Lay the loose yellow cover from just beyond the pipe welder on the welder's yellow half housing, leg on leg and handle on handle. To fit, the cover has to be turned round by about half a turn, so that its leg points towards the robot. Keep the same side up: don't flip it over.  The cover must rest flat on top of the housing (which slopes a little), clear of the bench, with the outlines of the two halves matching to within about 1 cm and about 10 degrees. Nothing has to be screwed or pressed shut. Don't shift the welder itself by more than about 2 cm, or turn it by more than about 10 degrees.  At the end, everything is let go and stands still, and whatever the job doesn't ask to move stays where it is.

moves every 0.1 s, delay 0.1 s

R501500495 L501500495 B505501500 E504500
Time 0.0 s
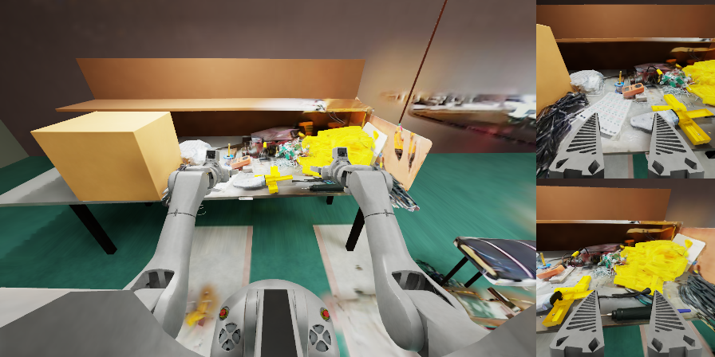C533 R565609442502541591600500498119e551589284 L447613441500544590600499500118e437589285 E500533

R501500490 L502500490 B510502500
R502502486 L502501487 B514502500
R503504486 L503502486 B519503500
R503504486 L503502486 B521504500
R503504486 L502502486 B522505500
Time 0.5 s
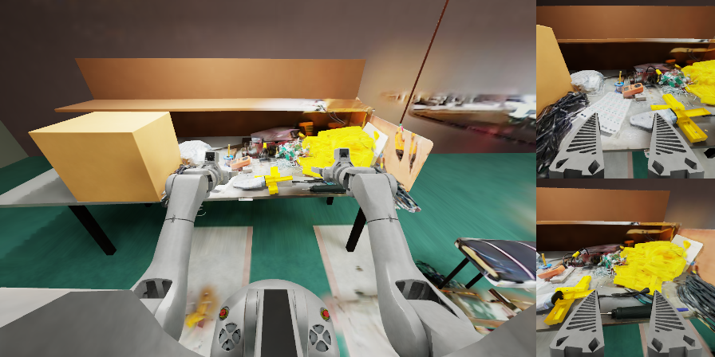C533 R566608437502541591600500497119e551591280 L448612436500544590600499500118e437591281 E500533

R502503486 L502501486 B522505500
R502503486 L502501486 B522505500
R502503485 L503502487 B522505500
R502504485 L502502487 B522505500
R502504486 L502502486 B523506500
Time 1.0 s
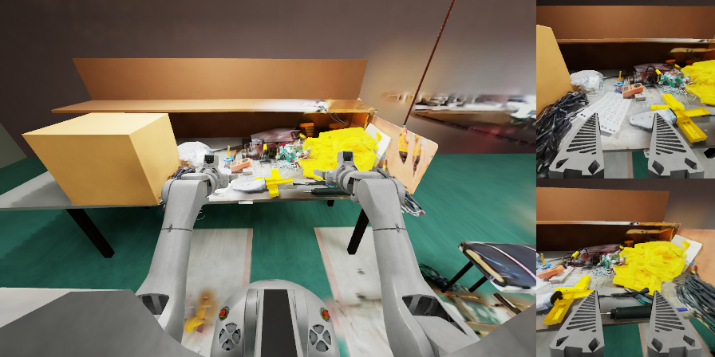C533 R567608431503541591600499497119e551593275 L449612430500544590600499500118e437593276 E500533

R502504486 L502501486 B523506500
R502503486 L503502486 B523506500
R501503486 L502501486 B523506500
R501503486 L502502486 B523505500
R501503486 L502501486 B522505500
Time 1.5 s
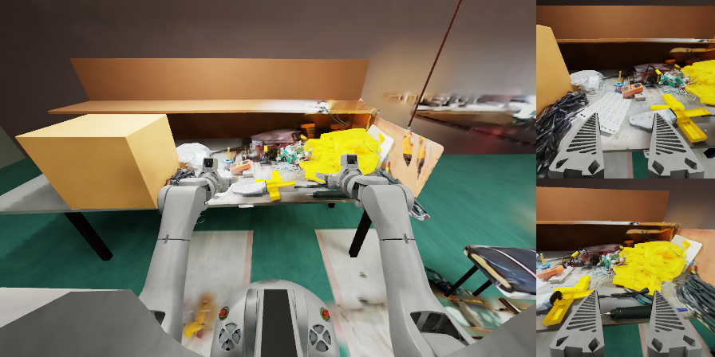C533 R568608425503541591600499497119e552595270 L450612424500544590600499500118e438595270 E500533

R501504485 L502502486 B522505500
R501504485 L502501486 B522505500
R502504486 L502502486 B522506500
R502503486 L502501487 B523506500
R501503486 L502502487 B523506500
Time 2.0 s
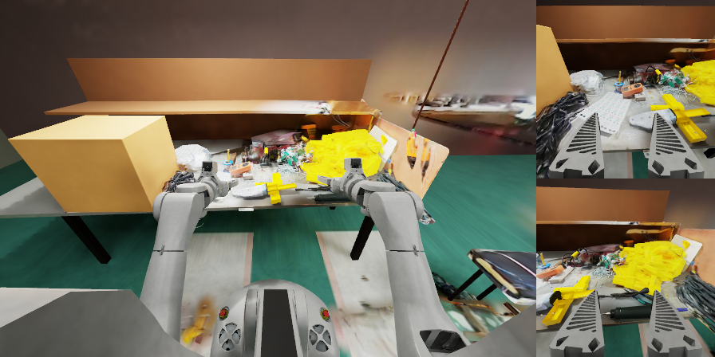C533 R569608419503541591600499497119e552596264 L450612418500544590600499500118e438597265 E500533

R501503486 L502501486 B523505500
R501503486 L502501486 B523505500
R501503485 L502501486 B522505500
R501503485 L502502486 B522505500
R501503486 L502502486 B522506500
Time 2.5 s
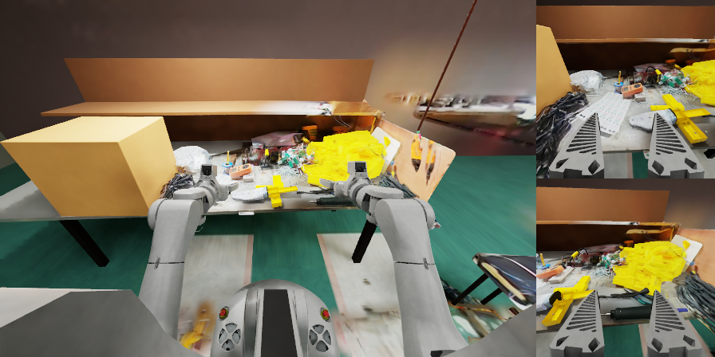C533 R570608413503541591600500497119e553597259 L451612412500544590600499500118e439598260 E500533

R501503486 L502501486 B522506500
R501503486 L502501486 B523506500
R501503485 L501501486 B523506500
R501503485 L501502486 B523505500
R501503486 L502502486 B523505500
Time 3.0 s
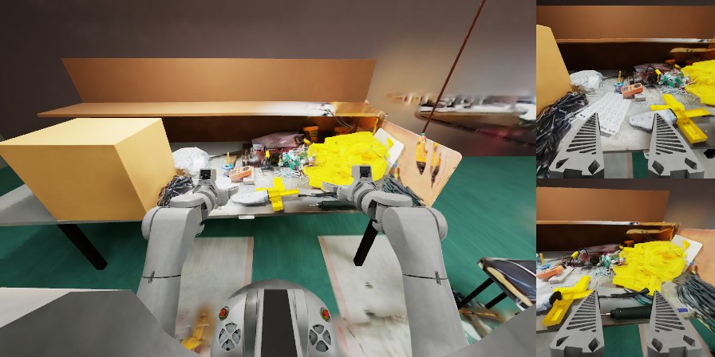C533 R571608406503541591600500497119e553598253 L452612405500544590600499500118e439598254 E500533

R501503486 L502501486 B522505500
R501503486 L502501486 B522505500
R501503486 L501501486 B522506500
R501503485 L502501487 B522506500
R501503485 L502501487 B523506500
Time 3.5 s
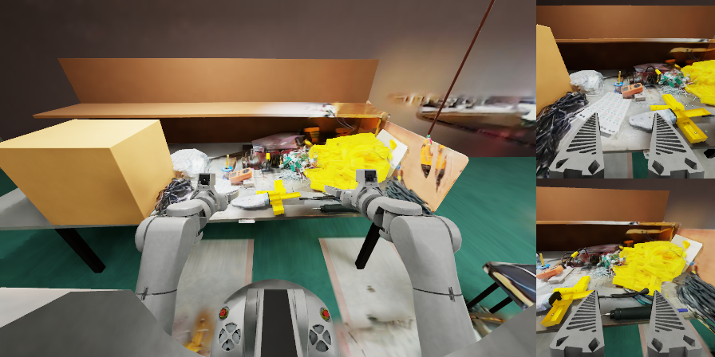C533 R572608400503541591600500497119e553599247 L453612399500544590600499500118e440599248 E500533

R501503486 L502501486 B523506500
R501503486 L501501486 B523505500
R501503486 L501501486 B523505500
R500502486 L501501486 B522505500
R500501486 L502500487 B522505500
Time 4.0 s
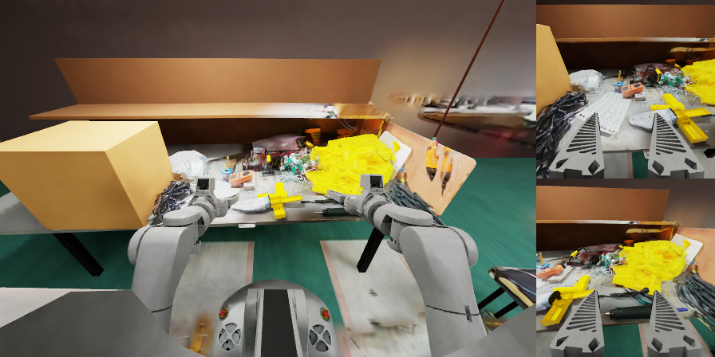C533 R572609394503541591600500497119e553598241 L454613393501545590600499500118e440599242 E500533

R501501486 L502500487 B522506500
R501501487 L501499487 B522506500
R500500487 L501499487 B523506500
R500500487 L501499487 B523506500
R501501486 L501500487 B523505500
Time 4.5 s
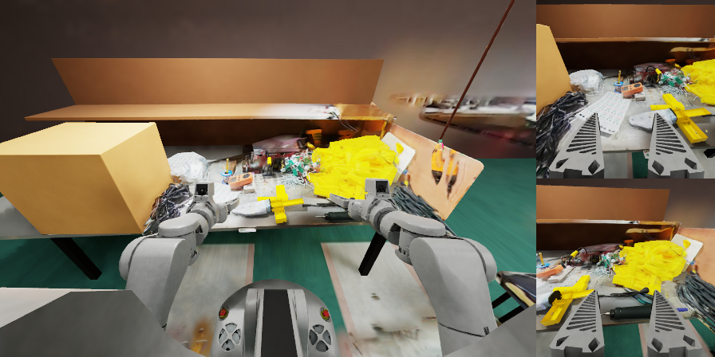C533 R573609388503541591600499497119e554598235 L455613387501545589600499500118e440598235 E500533

R501501486 L501500487 B523505500
R500501486 L501500486 B523505500
R500500487 L501500486 B522505500
R500501487 L501500487 B522506500
R500501487 L501499487 B522506500
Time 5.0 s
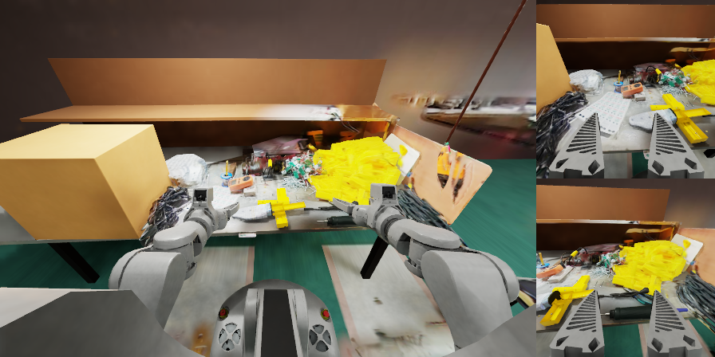C533 R574609381503541591600499497119e554597228 L456613380501545589600499500118e440597228 E500533

R500501486 L501499487 B522506500
R501500486 L501500487 B523506500
R501500486 L501500487 B523505500
R500501487 L501500487 B523505500
R500501487 L501499486 B523505500
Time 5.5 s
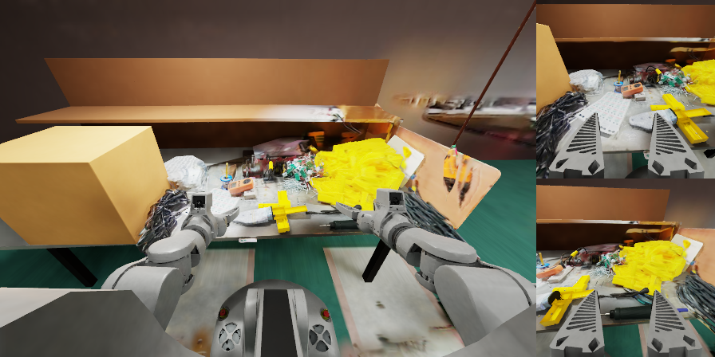C533 R575609375503541591600499497119e553595221 L457613374501545590600499500118e440595222 E500533

R500501486 L501499486 B522505500
R500500486 L501500487 B522506500
R501500486 L501500487 B522506500
R501500487 L501500487 B522506500
R500501487 L501499487 B523506500
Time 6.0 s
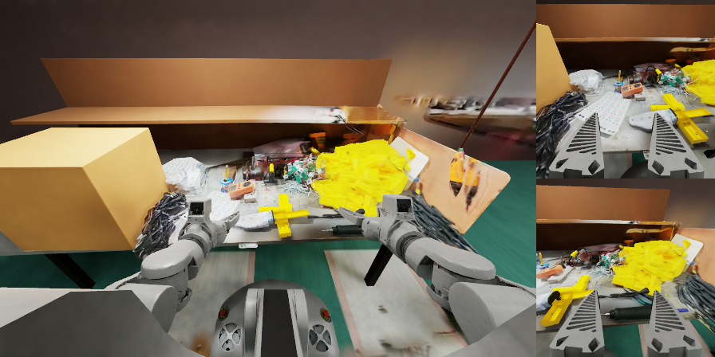C533 R576609369503541591600499497119e553592214 L458613368501545590600499500118e440592214 E500533

R500501486 L502499486 B523505500
R501501486 L501499486 B523505500
R501501486 L501500487 B523505500
R500500486 L501500487 B522505500
R500500486 L501500487 B522506500
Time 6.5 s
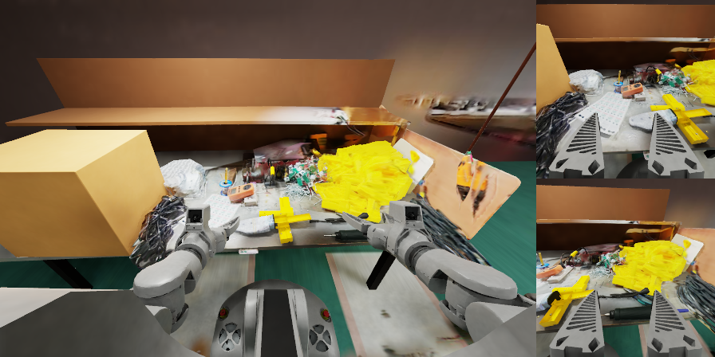C533 R577609363503541591600499497119e552589207 L459613362501545590600499500118e439588207 E500533

R501500486 L501500487 B522506500
R501501487 L501499486 B522506500
R500501487 L501499486 B523506500
R500500486 L501500487 B523505500
R501500486 L502500487 B523505500
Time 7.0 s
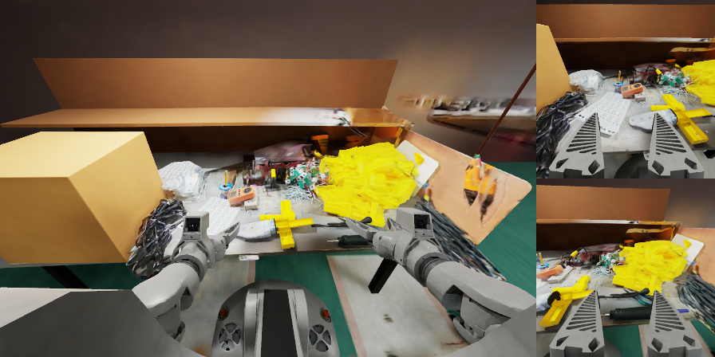C533 R578609357503541591600499497119e551584200 L459613356500545590600499500118e438583200 E500533

R501501486 L502499487 B523505500
R501501486 L501499487 B522505500
R501500486 L501500486 B522506500
R501500486 L501500486 B522506500
R500500486 L501500486 B522506500
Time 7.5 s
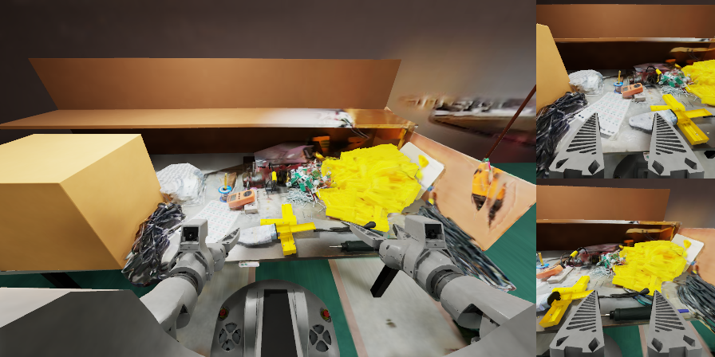C533 R579609351503541591600500497119e549579193 L460613350500545590600499500118e437578193 E500533

R500501486 L501499487 B523506500
R501501486 L501499487 B523505500
R501500486 L502499487 B523505500
R501500487 L502499487 B523505500
R501500487 L501500487 B522505500
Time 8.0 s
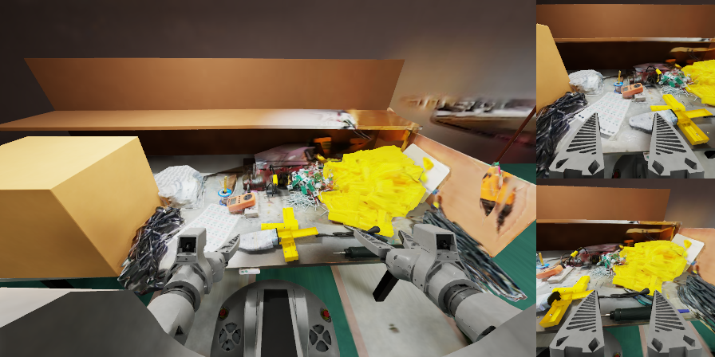C533 R579609344503541591600500497119e547572187 L461613343500545590600499500118e435571187 E500533

R501500486 L501500487 B522506500
R501500486 L502500486 B522506500
R501500486 L502500486 B522506500
R501500486 L501500486 B523506500
R502500486 L501500487 B523505500
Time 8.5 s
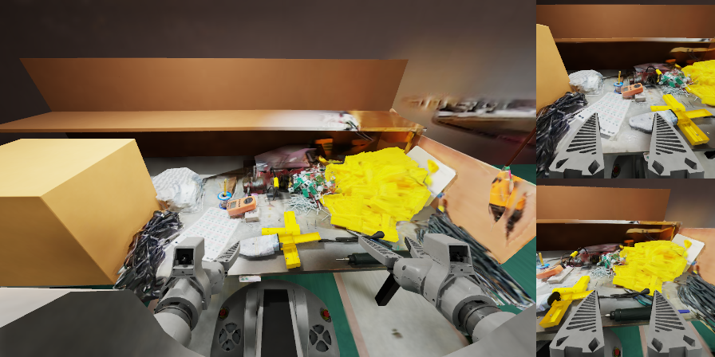C533 R580609338502541591600500497119e545565182 L462613337500544590600499500118e433564182 E500533

R502501486 L502500487 B523505500
R501501486 L502500486 B523505500
R501502486 L502501486 B522505500
R502502485 L502502486 B522506500
R502502485 L502502486 B522506500
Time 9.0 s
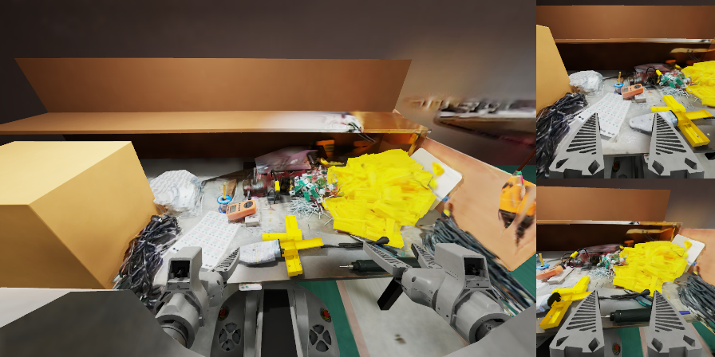C533 R581608332502541591600500498119e543558177 L463612331500544590600499500118e431556177 E500533

R501502490 L502502490 B517505500
R500502496 L501502495 B513504500
B508503500
B505503500
hold
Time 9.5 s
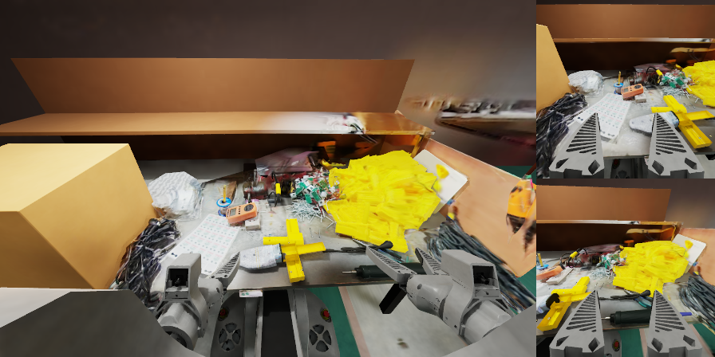C533 R581608330502541591600500497119e542554176 L463613328500544590600499500118e430553176 E500533

hold
hold
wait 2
R495500503499498500460
R490500507498495500460
R477498516496490500475e534526507
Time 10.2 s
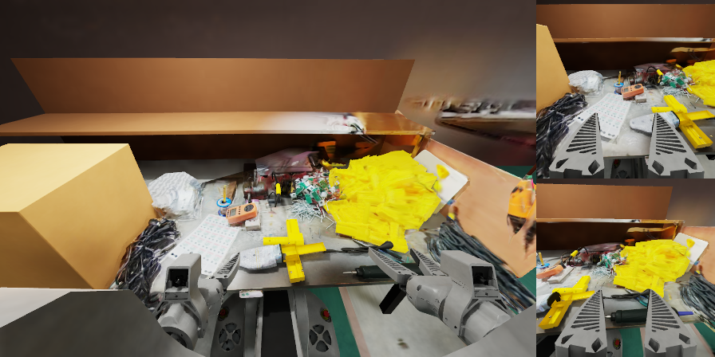C533 R580610330501543590600500499088e544557177 L463613328500544590600499500118e430553176 E500533

R468496523494487499500e546541518
R464495527493486498500
R465494529492486498500
R467494528492487497500
R472493527493489496500
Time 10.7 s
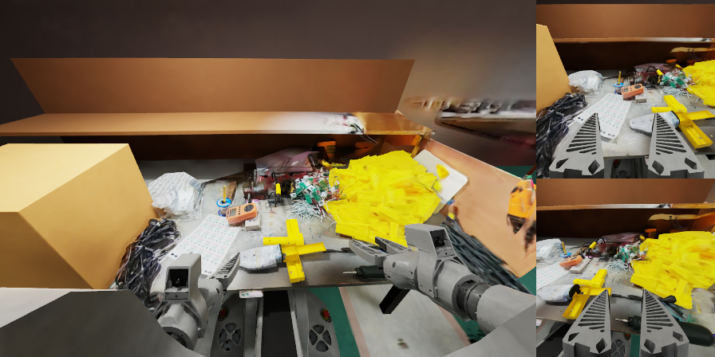C533 R565611339483556581598501520074e564577191 L463613328500544590600499500118e430553176 E500533

R476493523494492497500
R478494521495494497500
R487499519494497495500e585495572
R488502519491497493500e588486582
R487503520489498492500e587478593
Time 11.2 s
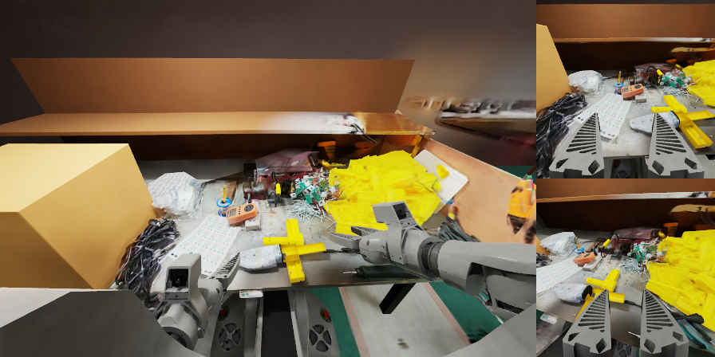C533 R552611346473562574595503532074e584590219 L463613328500544590600499500118e430553176 E500533

R487503522487498491500e590465600
R489505522485500490500e599440603
R496509522483502488500e604411605
R508514522483506486500e594391604
R522516525484509485500e571386597
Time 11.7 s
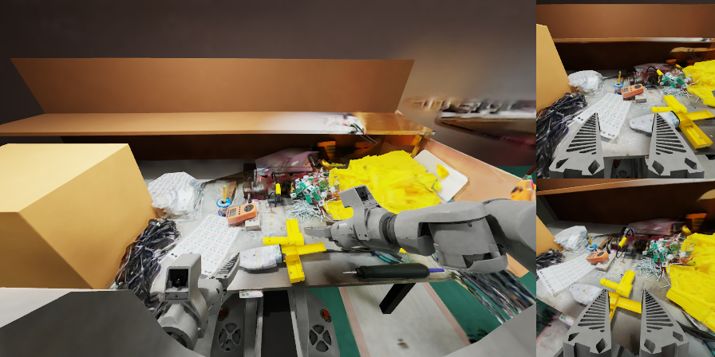C533 R534611350466570562591507541074e609579245 L463613328500544590600499500118e430553176 E500533

R531511532488512485500e545396583
R529503537491514487500e526408572
R523501540491516489500e512399579
R519502543489518489500e496378596
R514507549484524487500e471357618
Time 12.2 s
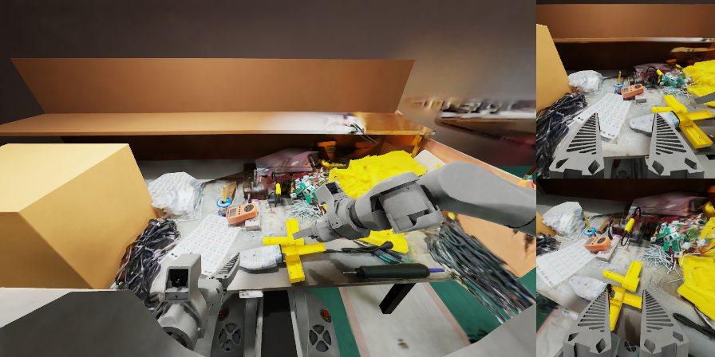C533 R527619352471582550591507540074e622554274 L463613328500544590600499500118e430553176 E500533

R512514556479529484500e447360628
R519519562478532480500e433365625
R531523570478535475500e421373616
R545518574484533473500e426384593
R549506576493528475500e436401566
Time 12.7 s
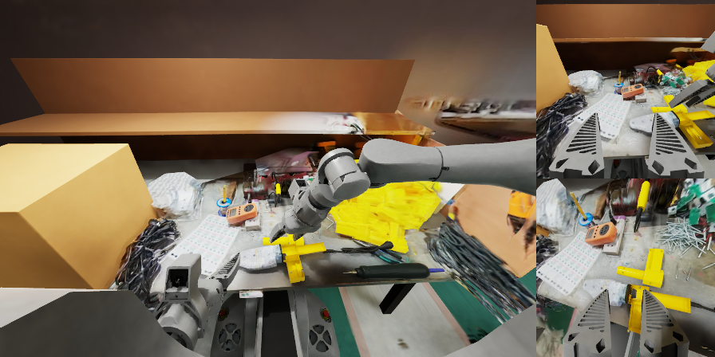C533 R511628352477594526596518522074e612538302 L463613328500544590600499500118e430553176 E500533

R538489567502518483500e457431536
R510478543507505494500
R499492507
R502499501
R503500501
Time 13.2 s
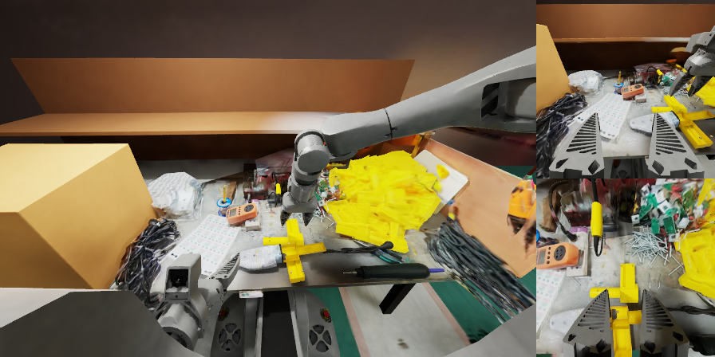C533 R522627370499597526600501502074e597516317 L463613328500544590600499500118e430553176 E500533

R503500500
R503500500
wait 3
R501509511
R502518522
R501520520
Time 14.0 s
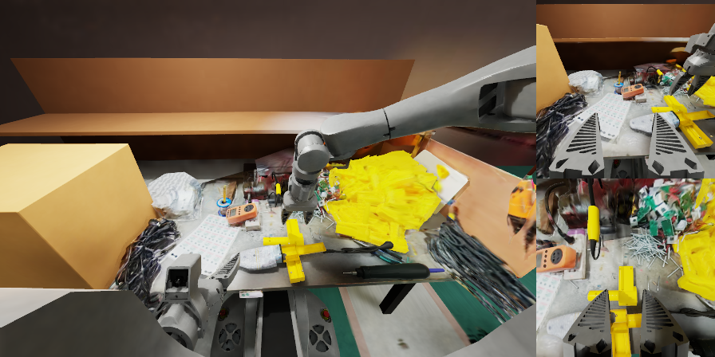C533 R523628373500597526600500501074e596516318 L463613328500544590600499500118e430553176 E500533

R500521511e487499506
R499522507e488497506
R496515509
R496511508
R498513503
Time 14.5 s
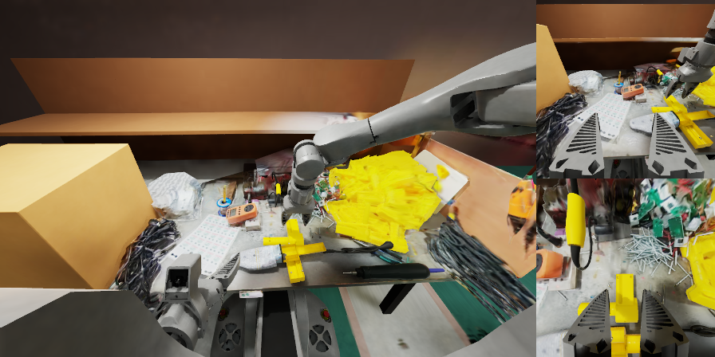C533 R524637379500597526600500501074e591518320 L463613328500544590600499500118e430553176 E500533

R499512501
R499511500e495500502
R498510500e494498502
R496506502
R497505503
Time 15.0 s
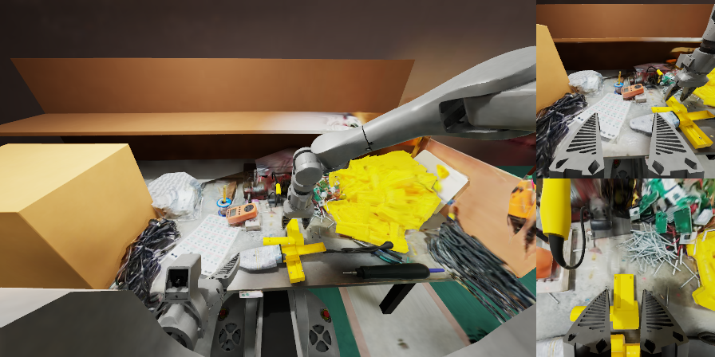C533 R524643380500597526600500501074e589519321 L463613328500544590600499500118e430553176 E500533

R498506501
R498505499
R498503499
R498502500
R498502500
hold
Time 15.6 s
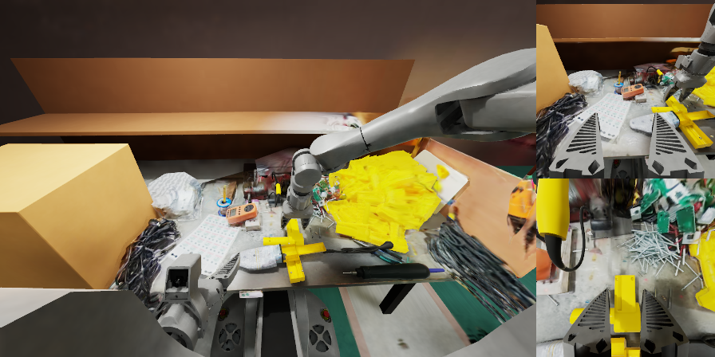C533 R524644380500597526600500501074e589520321 L463613328500544590600499500118e430553176 E500533

hold
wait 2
R500500500501500500493
R500500500501500500493
R500500498500500500486
R501500500500500500486
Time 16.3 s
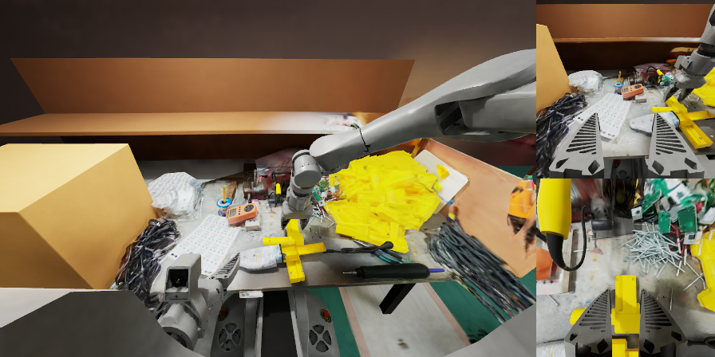C533 R523644380499596526600500501065e589520321 L463613328500544590600499500118e430553176 E500533

R501500500500500500486
R501500500500500500486
R500500499500500500486
R500500499500500500486
R500500500500500500486
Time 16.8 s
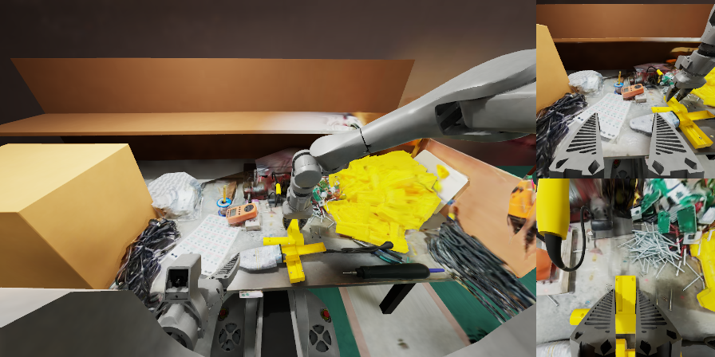C533 R523644380499596526600500501045e589520321 L463613328500544590600499500118e430553176 E500533

R500500500500500500493
R500500500500500500493
R499495502500498500493
R498491504500496500490
R496484507500493500490
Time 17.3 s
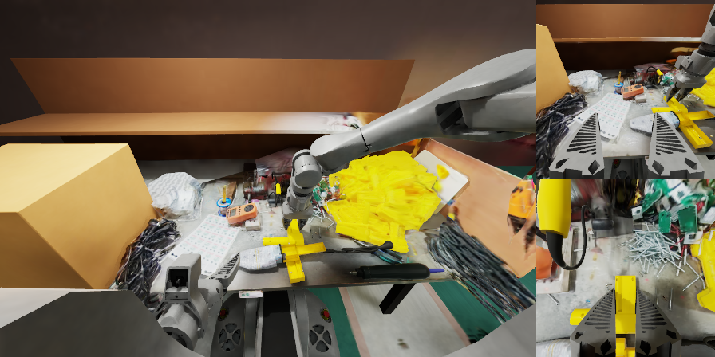C533 R523644380499597526600500503045e589519321 L463613328500544590600499500118e430553176 E500533

R495480510500491501490
R494477509500488501490
R493475508501486502490
R493474506501482502490
R494475505500479501490
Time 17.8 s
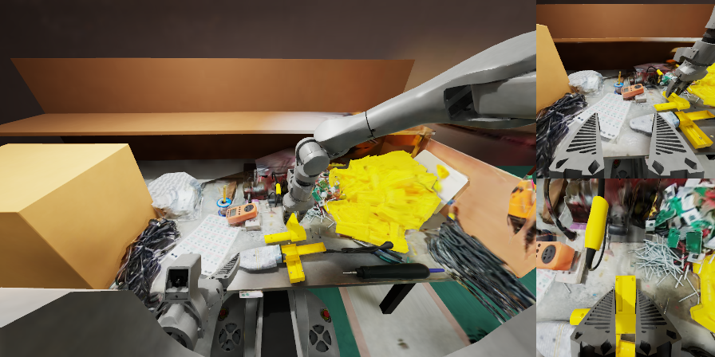C533 R521636382492597524597502523045e589514321 L463613328500544590600499500118e430553176 E500533

R495477501500476501490
R495479499500474501490
R496482494500471501490
R497484493500469501490e504499498
R497487489499468501490e504502498
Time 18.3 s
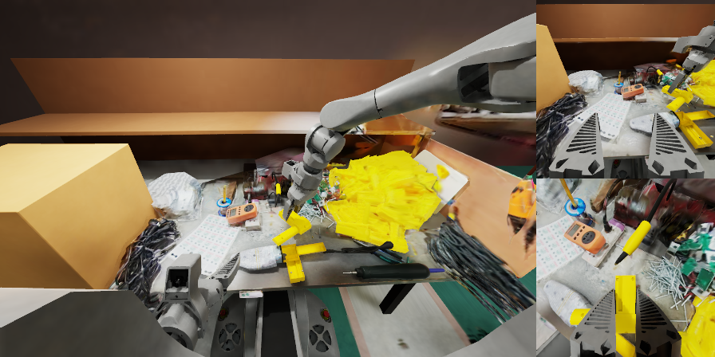C533 R520627381481597518575503566045e590509320 L463613328500544590600499500118e430553176 E500533

R498493485498468500490
R497495482498467500490
R496494483499465501490
R495494484499465501490
R494494484499465501490
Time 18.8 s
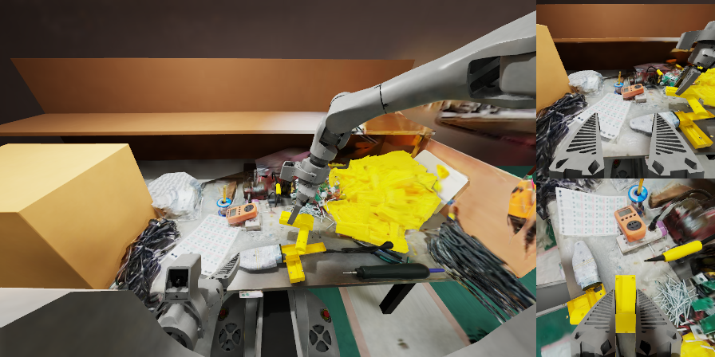C533 R521625374475597501525505597045e592507320 L463613328500544590600499500118e430553176 E500533

R494495484500465501490e499502501
R495496484500465501490e499506501
R494499482499465501490
R496501482498465501490
R497502480498465500490
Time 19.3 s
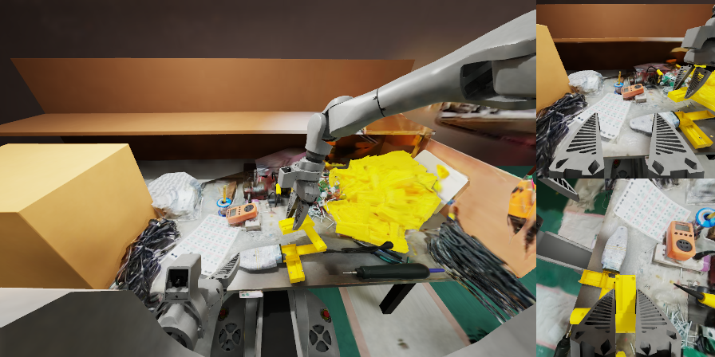C533 R520624366480597486463506593045e590508320 L463613328500544590600499500118e430553176 E500533

R498503481499465500490
R498503481499464500490
R498503481499465500490
R496502482499466500490
R495502483499466500490
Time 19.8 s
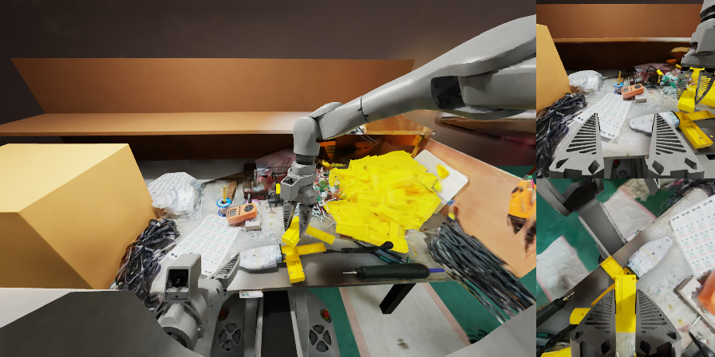C533 R521625357494597475417509555045e583511323 L463613328500544590600499500118e430553176 E500533

R496502485499468500490
R496502485499470500490e474497505
R496502487499473499490e474492504
R495499491500475500490
R494499494501481501490
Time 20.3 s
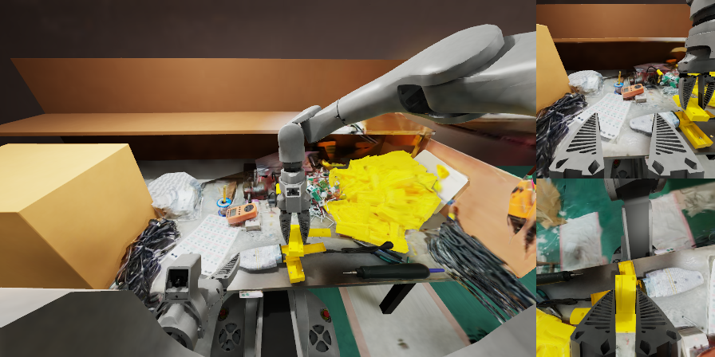C533 R522627350510596474401511506045e573513326 L463613328500544590600499500118e430553176 E500533

R495500494500486501490
R493499496500492501490e488491500
R493499498500497501490e491491500
R493496501
R493497500
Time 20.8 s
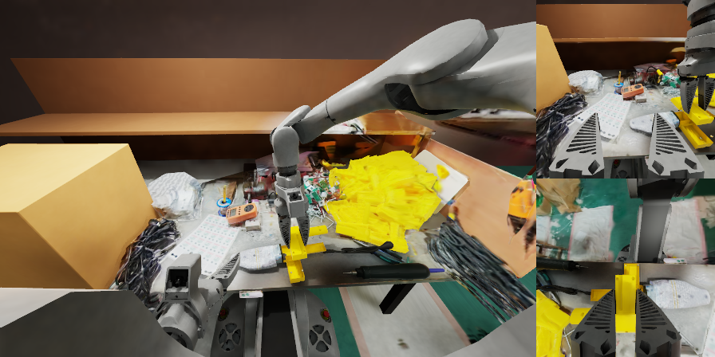C533 R522628349515596476401512489045e568511326 L463613328500544590600499500118e430553176 E500533

R494497500
R494498500
R495498500
R497499500
R498499500
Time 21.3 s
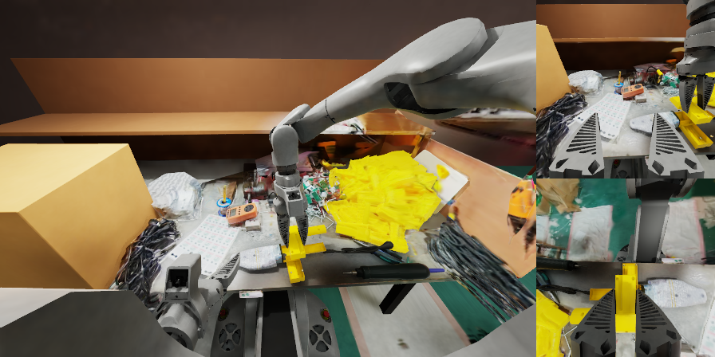C533 R521627349514596476401512489045e568510326 L463613328500544590600499500118e430553176 E500533

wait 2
R499500489
R500501478500500501490
R504506478
R507510484500500500490
R505510489
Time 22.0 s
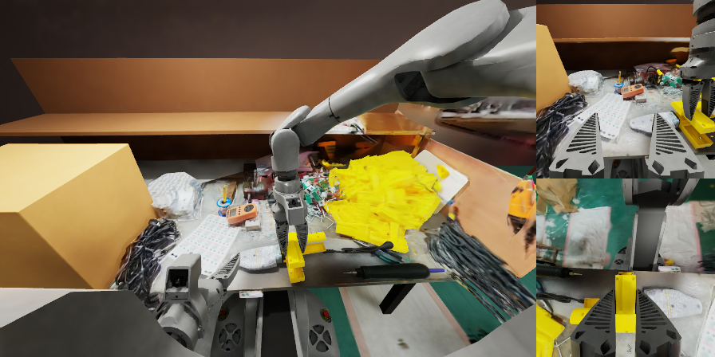C533 R519628341512596475401509489045e570507326 L463613328500544590600499500118e430553176 E500533

R505511495e498498500
R504512499e495500500
R503511501
R503510502
R504511500
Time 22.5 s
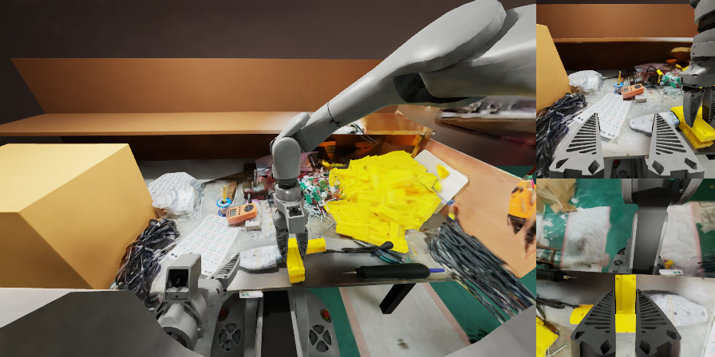C533 R519632339511596475401508489045e570506326 L463613328500544590600499500118e430553176 E500533

R504511500
R504511500
R504511501
R504511501
R504510501
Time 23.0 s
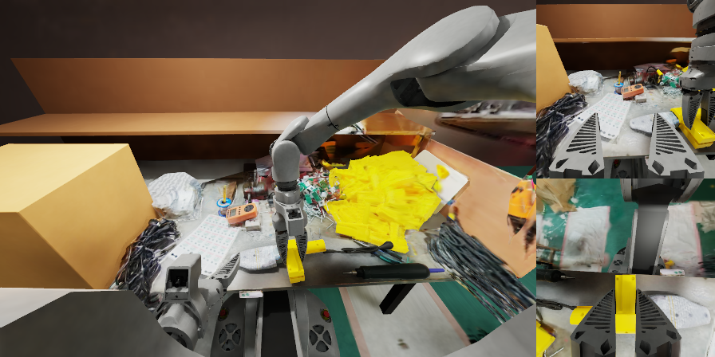C533 R518634339511596475401508489045e570508326 L463613328500544590600499500118e430553176 E500533

R504509501
R504508501
R504508502
R504507502
R505507502
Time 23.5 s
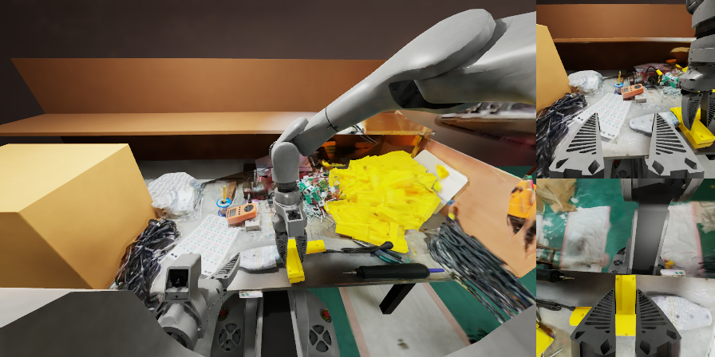C533 R518635338511596475401508488045e569508326 L463613328500544590600499500118e430553176 E500533

R505507502
R506506502
R506506502
R507506502 B502505500
R507506502 B502505500
R507506502 B502506500
R509500502 B502506500
R511495503 B502506500
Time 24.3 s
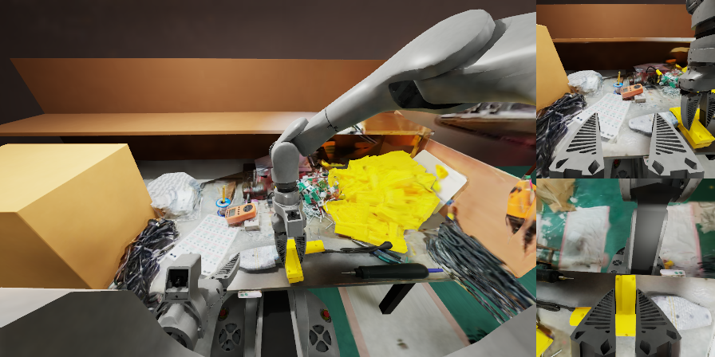C533 R518635338510596475401508489045e569508326 L463613328500544590600499500118e430553176 E500533

R511496502 B502506500
R508498502
R507501501
R507501501
R507501501
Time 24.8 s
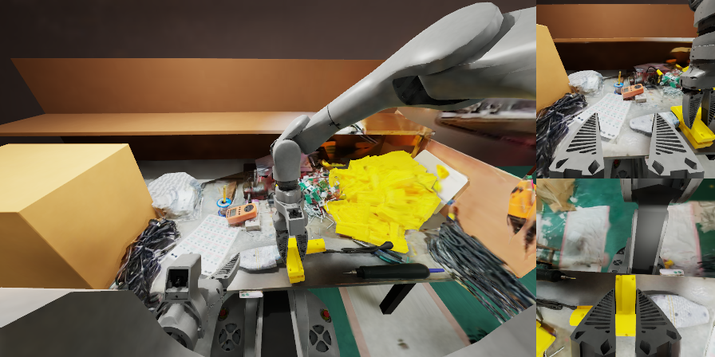C533 R518633339510596475401508489045e570507326 L463613328500544590600499500118e430553176 E500533

R507501501
R505501501
R503501501
R502501500
hold
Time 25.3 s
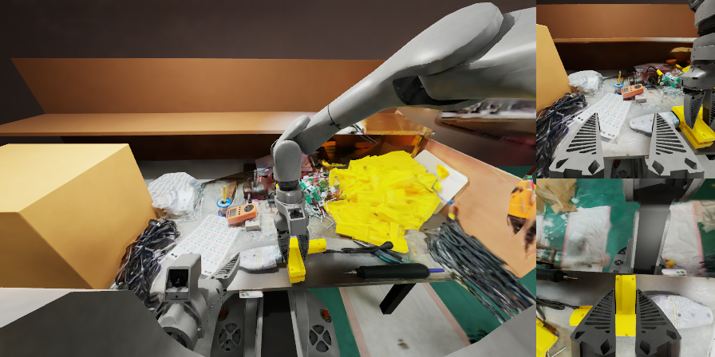C533 R520634339512596475401509489045e570508326 L463613328500544590600499500118e430553176 E500533

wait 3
R502502501494501496490
R502503501489502492490
R498508497491501495490
R496511494497499499490
R497507494e489495500
R496506497e488492500
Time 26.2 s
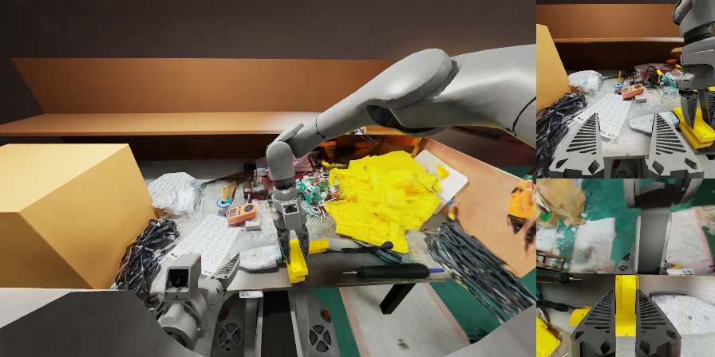C533 R523636339519592466402516490045e563517327 L463613328500544590600499500118e430553176 E500533

R491503500
R491502499
R493502498
R494502498
R494501498
R494501498
R494502498
R495501498
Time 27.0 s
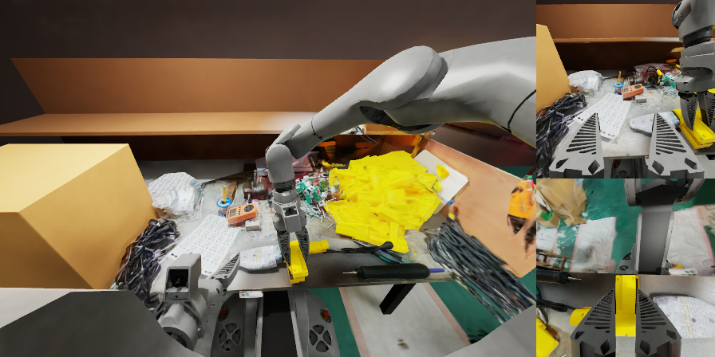C533 R522637339519592467402517489045e561516327 L463613328500544590600499500118e430553176 E500533

R495501498
R496501497
R496501497
R496501498
R496501498
R496501498
R496501498
R497501498
R497501498
R497501498
R497501498
R497501498
R497501499
R497501499
R497501498
R498501498
R498501498
R495501497
R493500496
R492501496
R492502496
R500500500 B500500500
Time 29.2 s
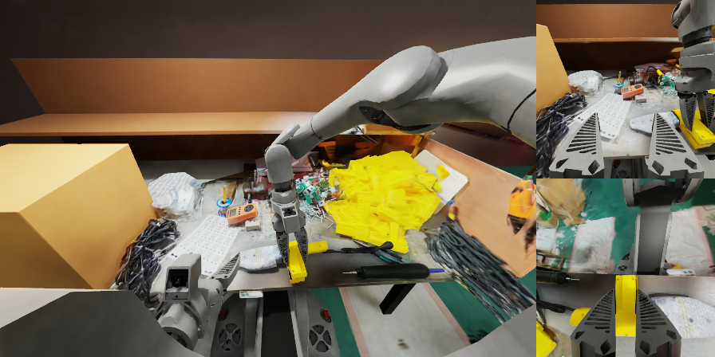C533 R521637339519592467402516489045e561516327 L463613328500544590600499500118e430553176 E500533

R500500500
R501498501
R502498501
R501498501
hold
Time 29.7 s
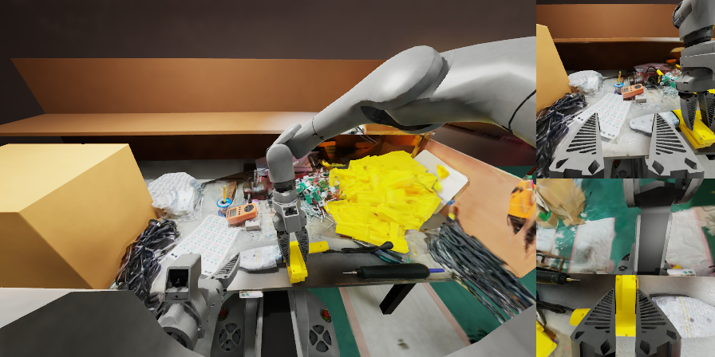C533 R522637339518592466402516489045e561516327 L463613328500544590600499500118e430553176 E500533

hold
R500497501
R500495501
R498496500
R496498499e491492499
R494499498e489493499
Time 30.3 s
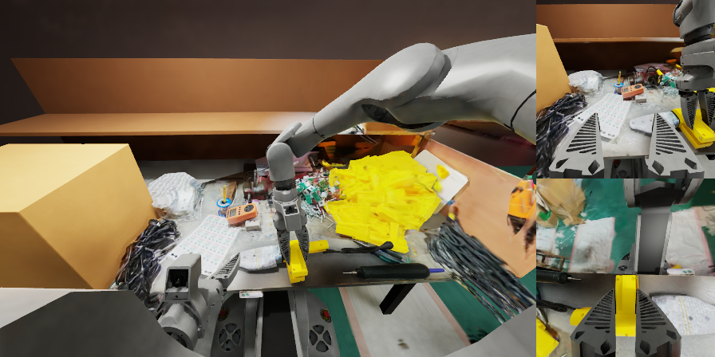C533 R522636339518592466402516490045e561515327 L463613328500544590600499500118e430553176 E500533

R492499500
R494501499
R497503499
R498503499
R499502499
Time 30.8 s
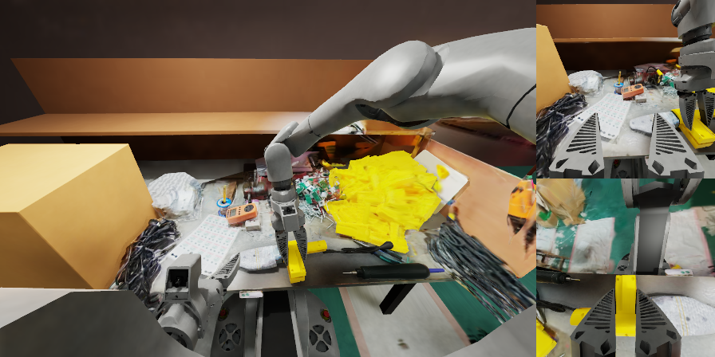C533 R520636339518592467402515489045e558513327 L463613328500544590600499500118e430553176 E500533

hold
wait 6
R500500500500500499525
R500500500500500499525
R500500500500500499518
hold
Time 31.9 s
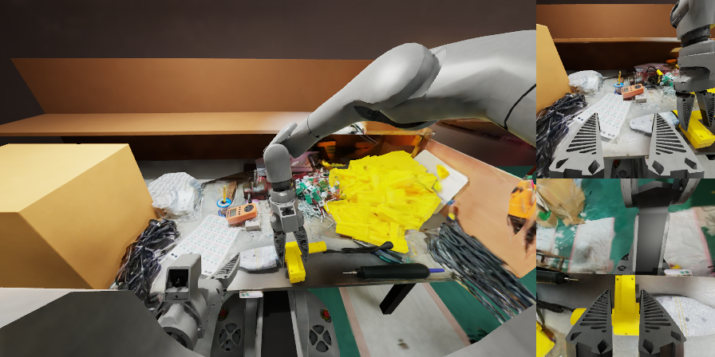C533 R520637339518592467402515489066e558514327 L463613328500544590600499500118e430553176 E500533

hold
hold
hold
R499492500501500501500
R498483500503500502500
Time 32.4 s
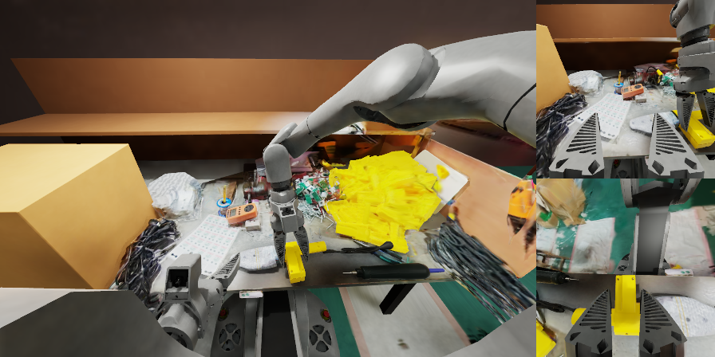C533 R520636339519592466402516489067e558512326 L463613328500544590600499500118e430553176 E500533

R496472502505499503500
R495464504506499503500
R493460504506499504500
R493460505506499504500
R495474505504499503500
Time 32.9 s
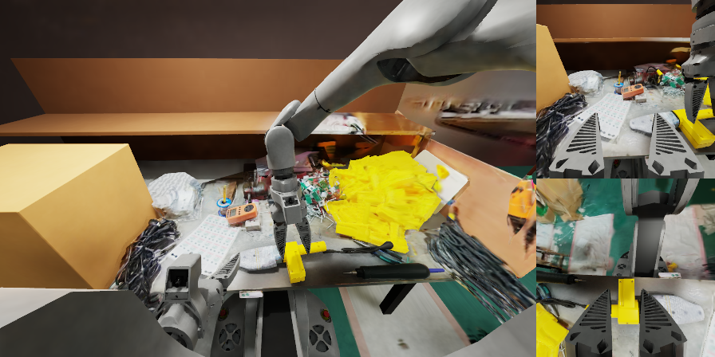C533 R519623338516595473401513489067e561497324 L463613328500544590600499500118e430553176 E500533

R497489504
R497497502
R497498501
R497499502
R497499502
R497499501
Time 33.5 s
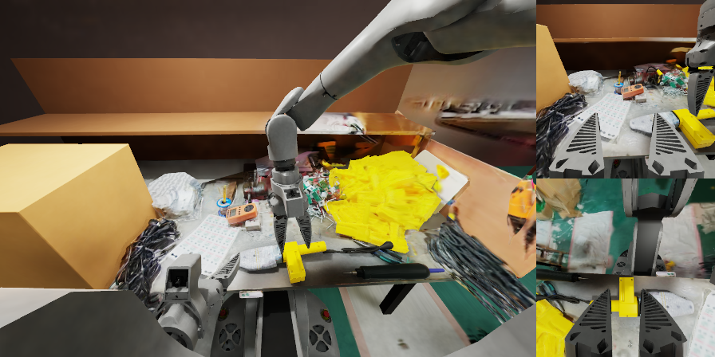C533 R518618339515596475401512489067e563491322 L463613328500544590600499500118e430553176 E500533

R498499501
hold
hold
hold
hold
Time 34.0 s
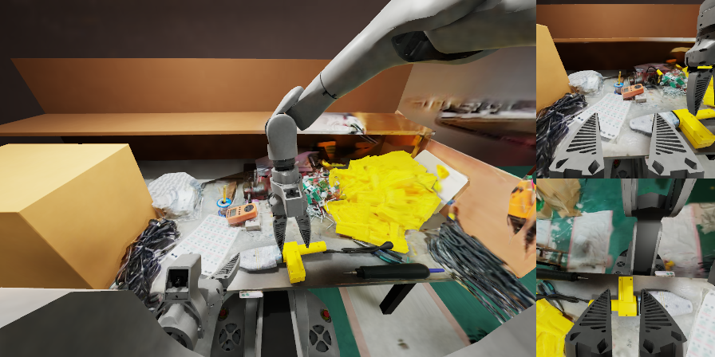C533 R518618339514596475401512489067e563491322 L463613328500544590600499500118e430553176 E500533

hold
hold
hold
hold
hold
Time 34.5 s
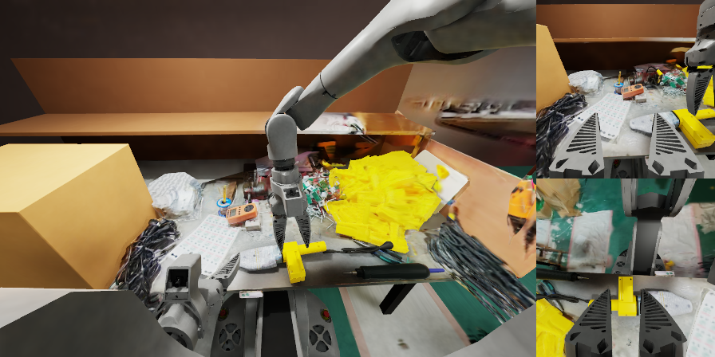C533 R518618339514596475401512489067e563491322 L463613328500544590600499500118e430553176 E500533

hold
hold
hold
hold
hold
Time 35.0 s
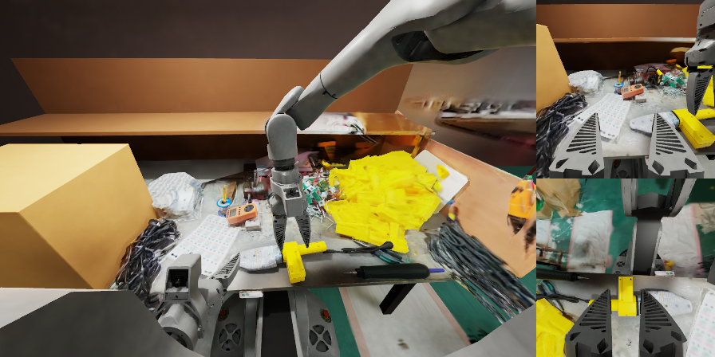C533 R518618339514596475401512489067e563491322 L463613328500544590600499500118e430553176 E500533

done
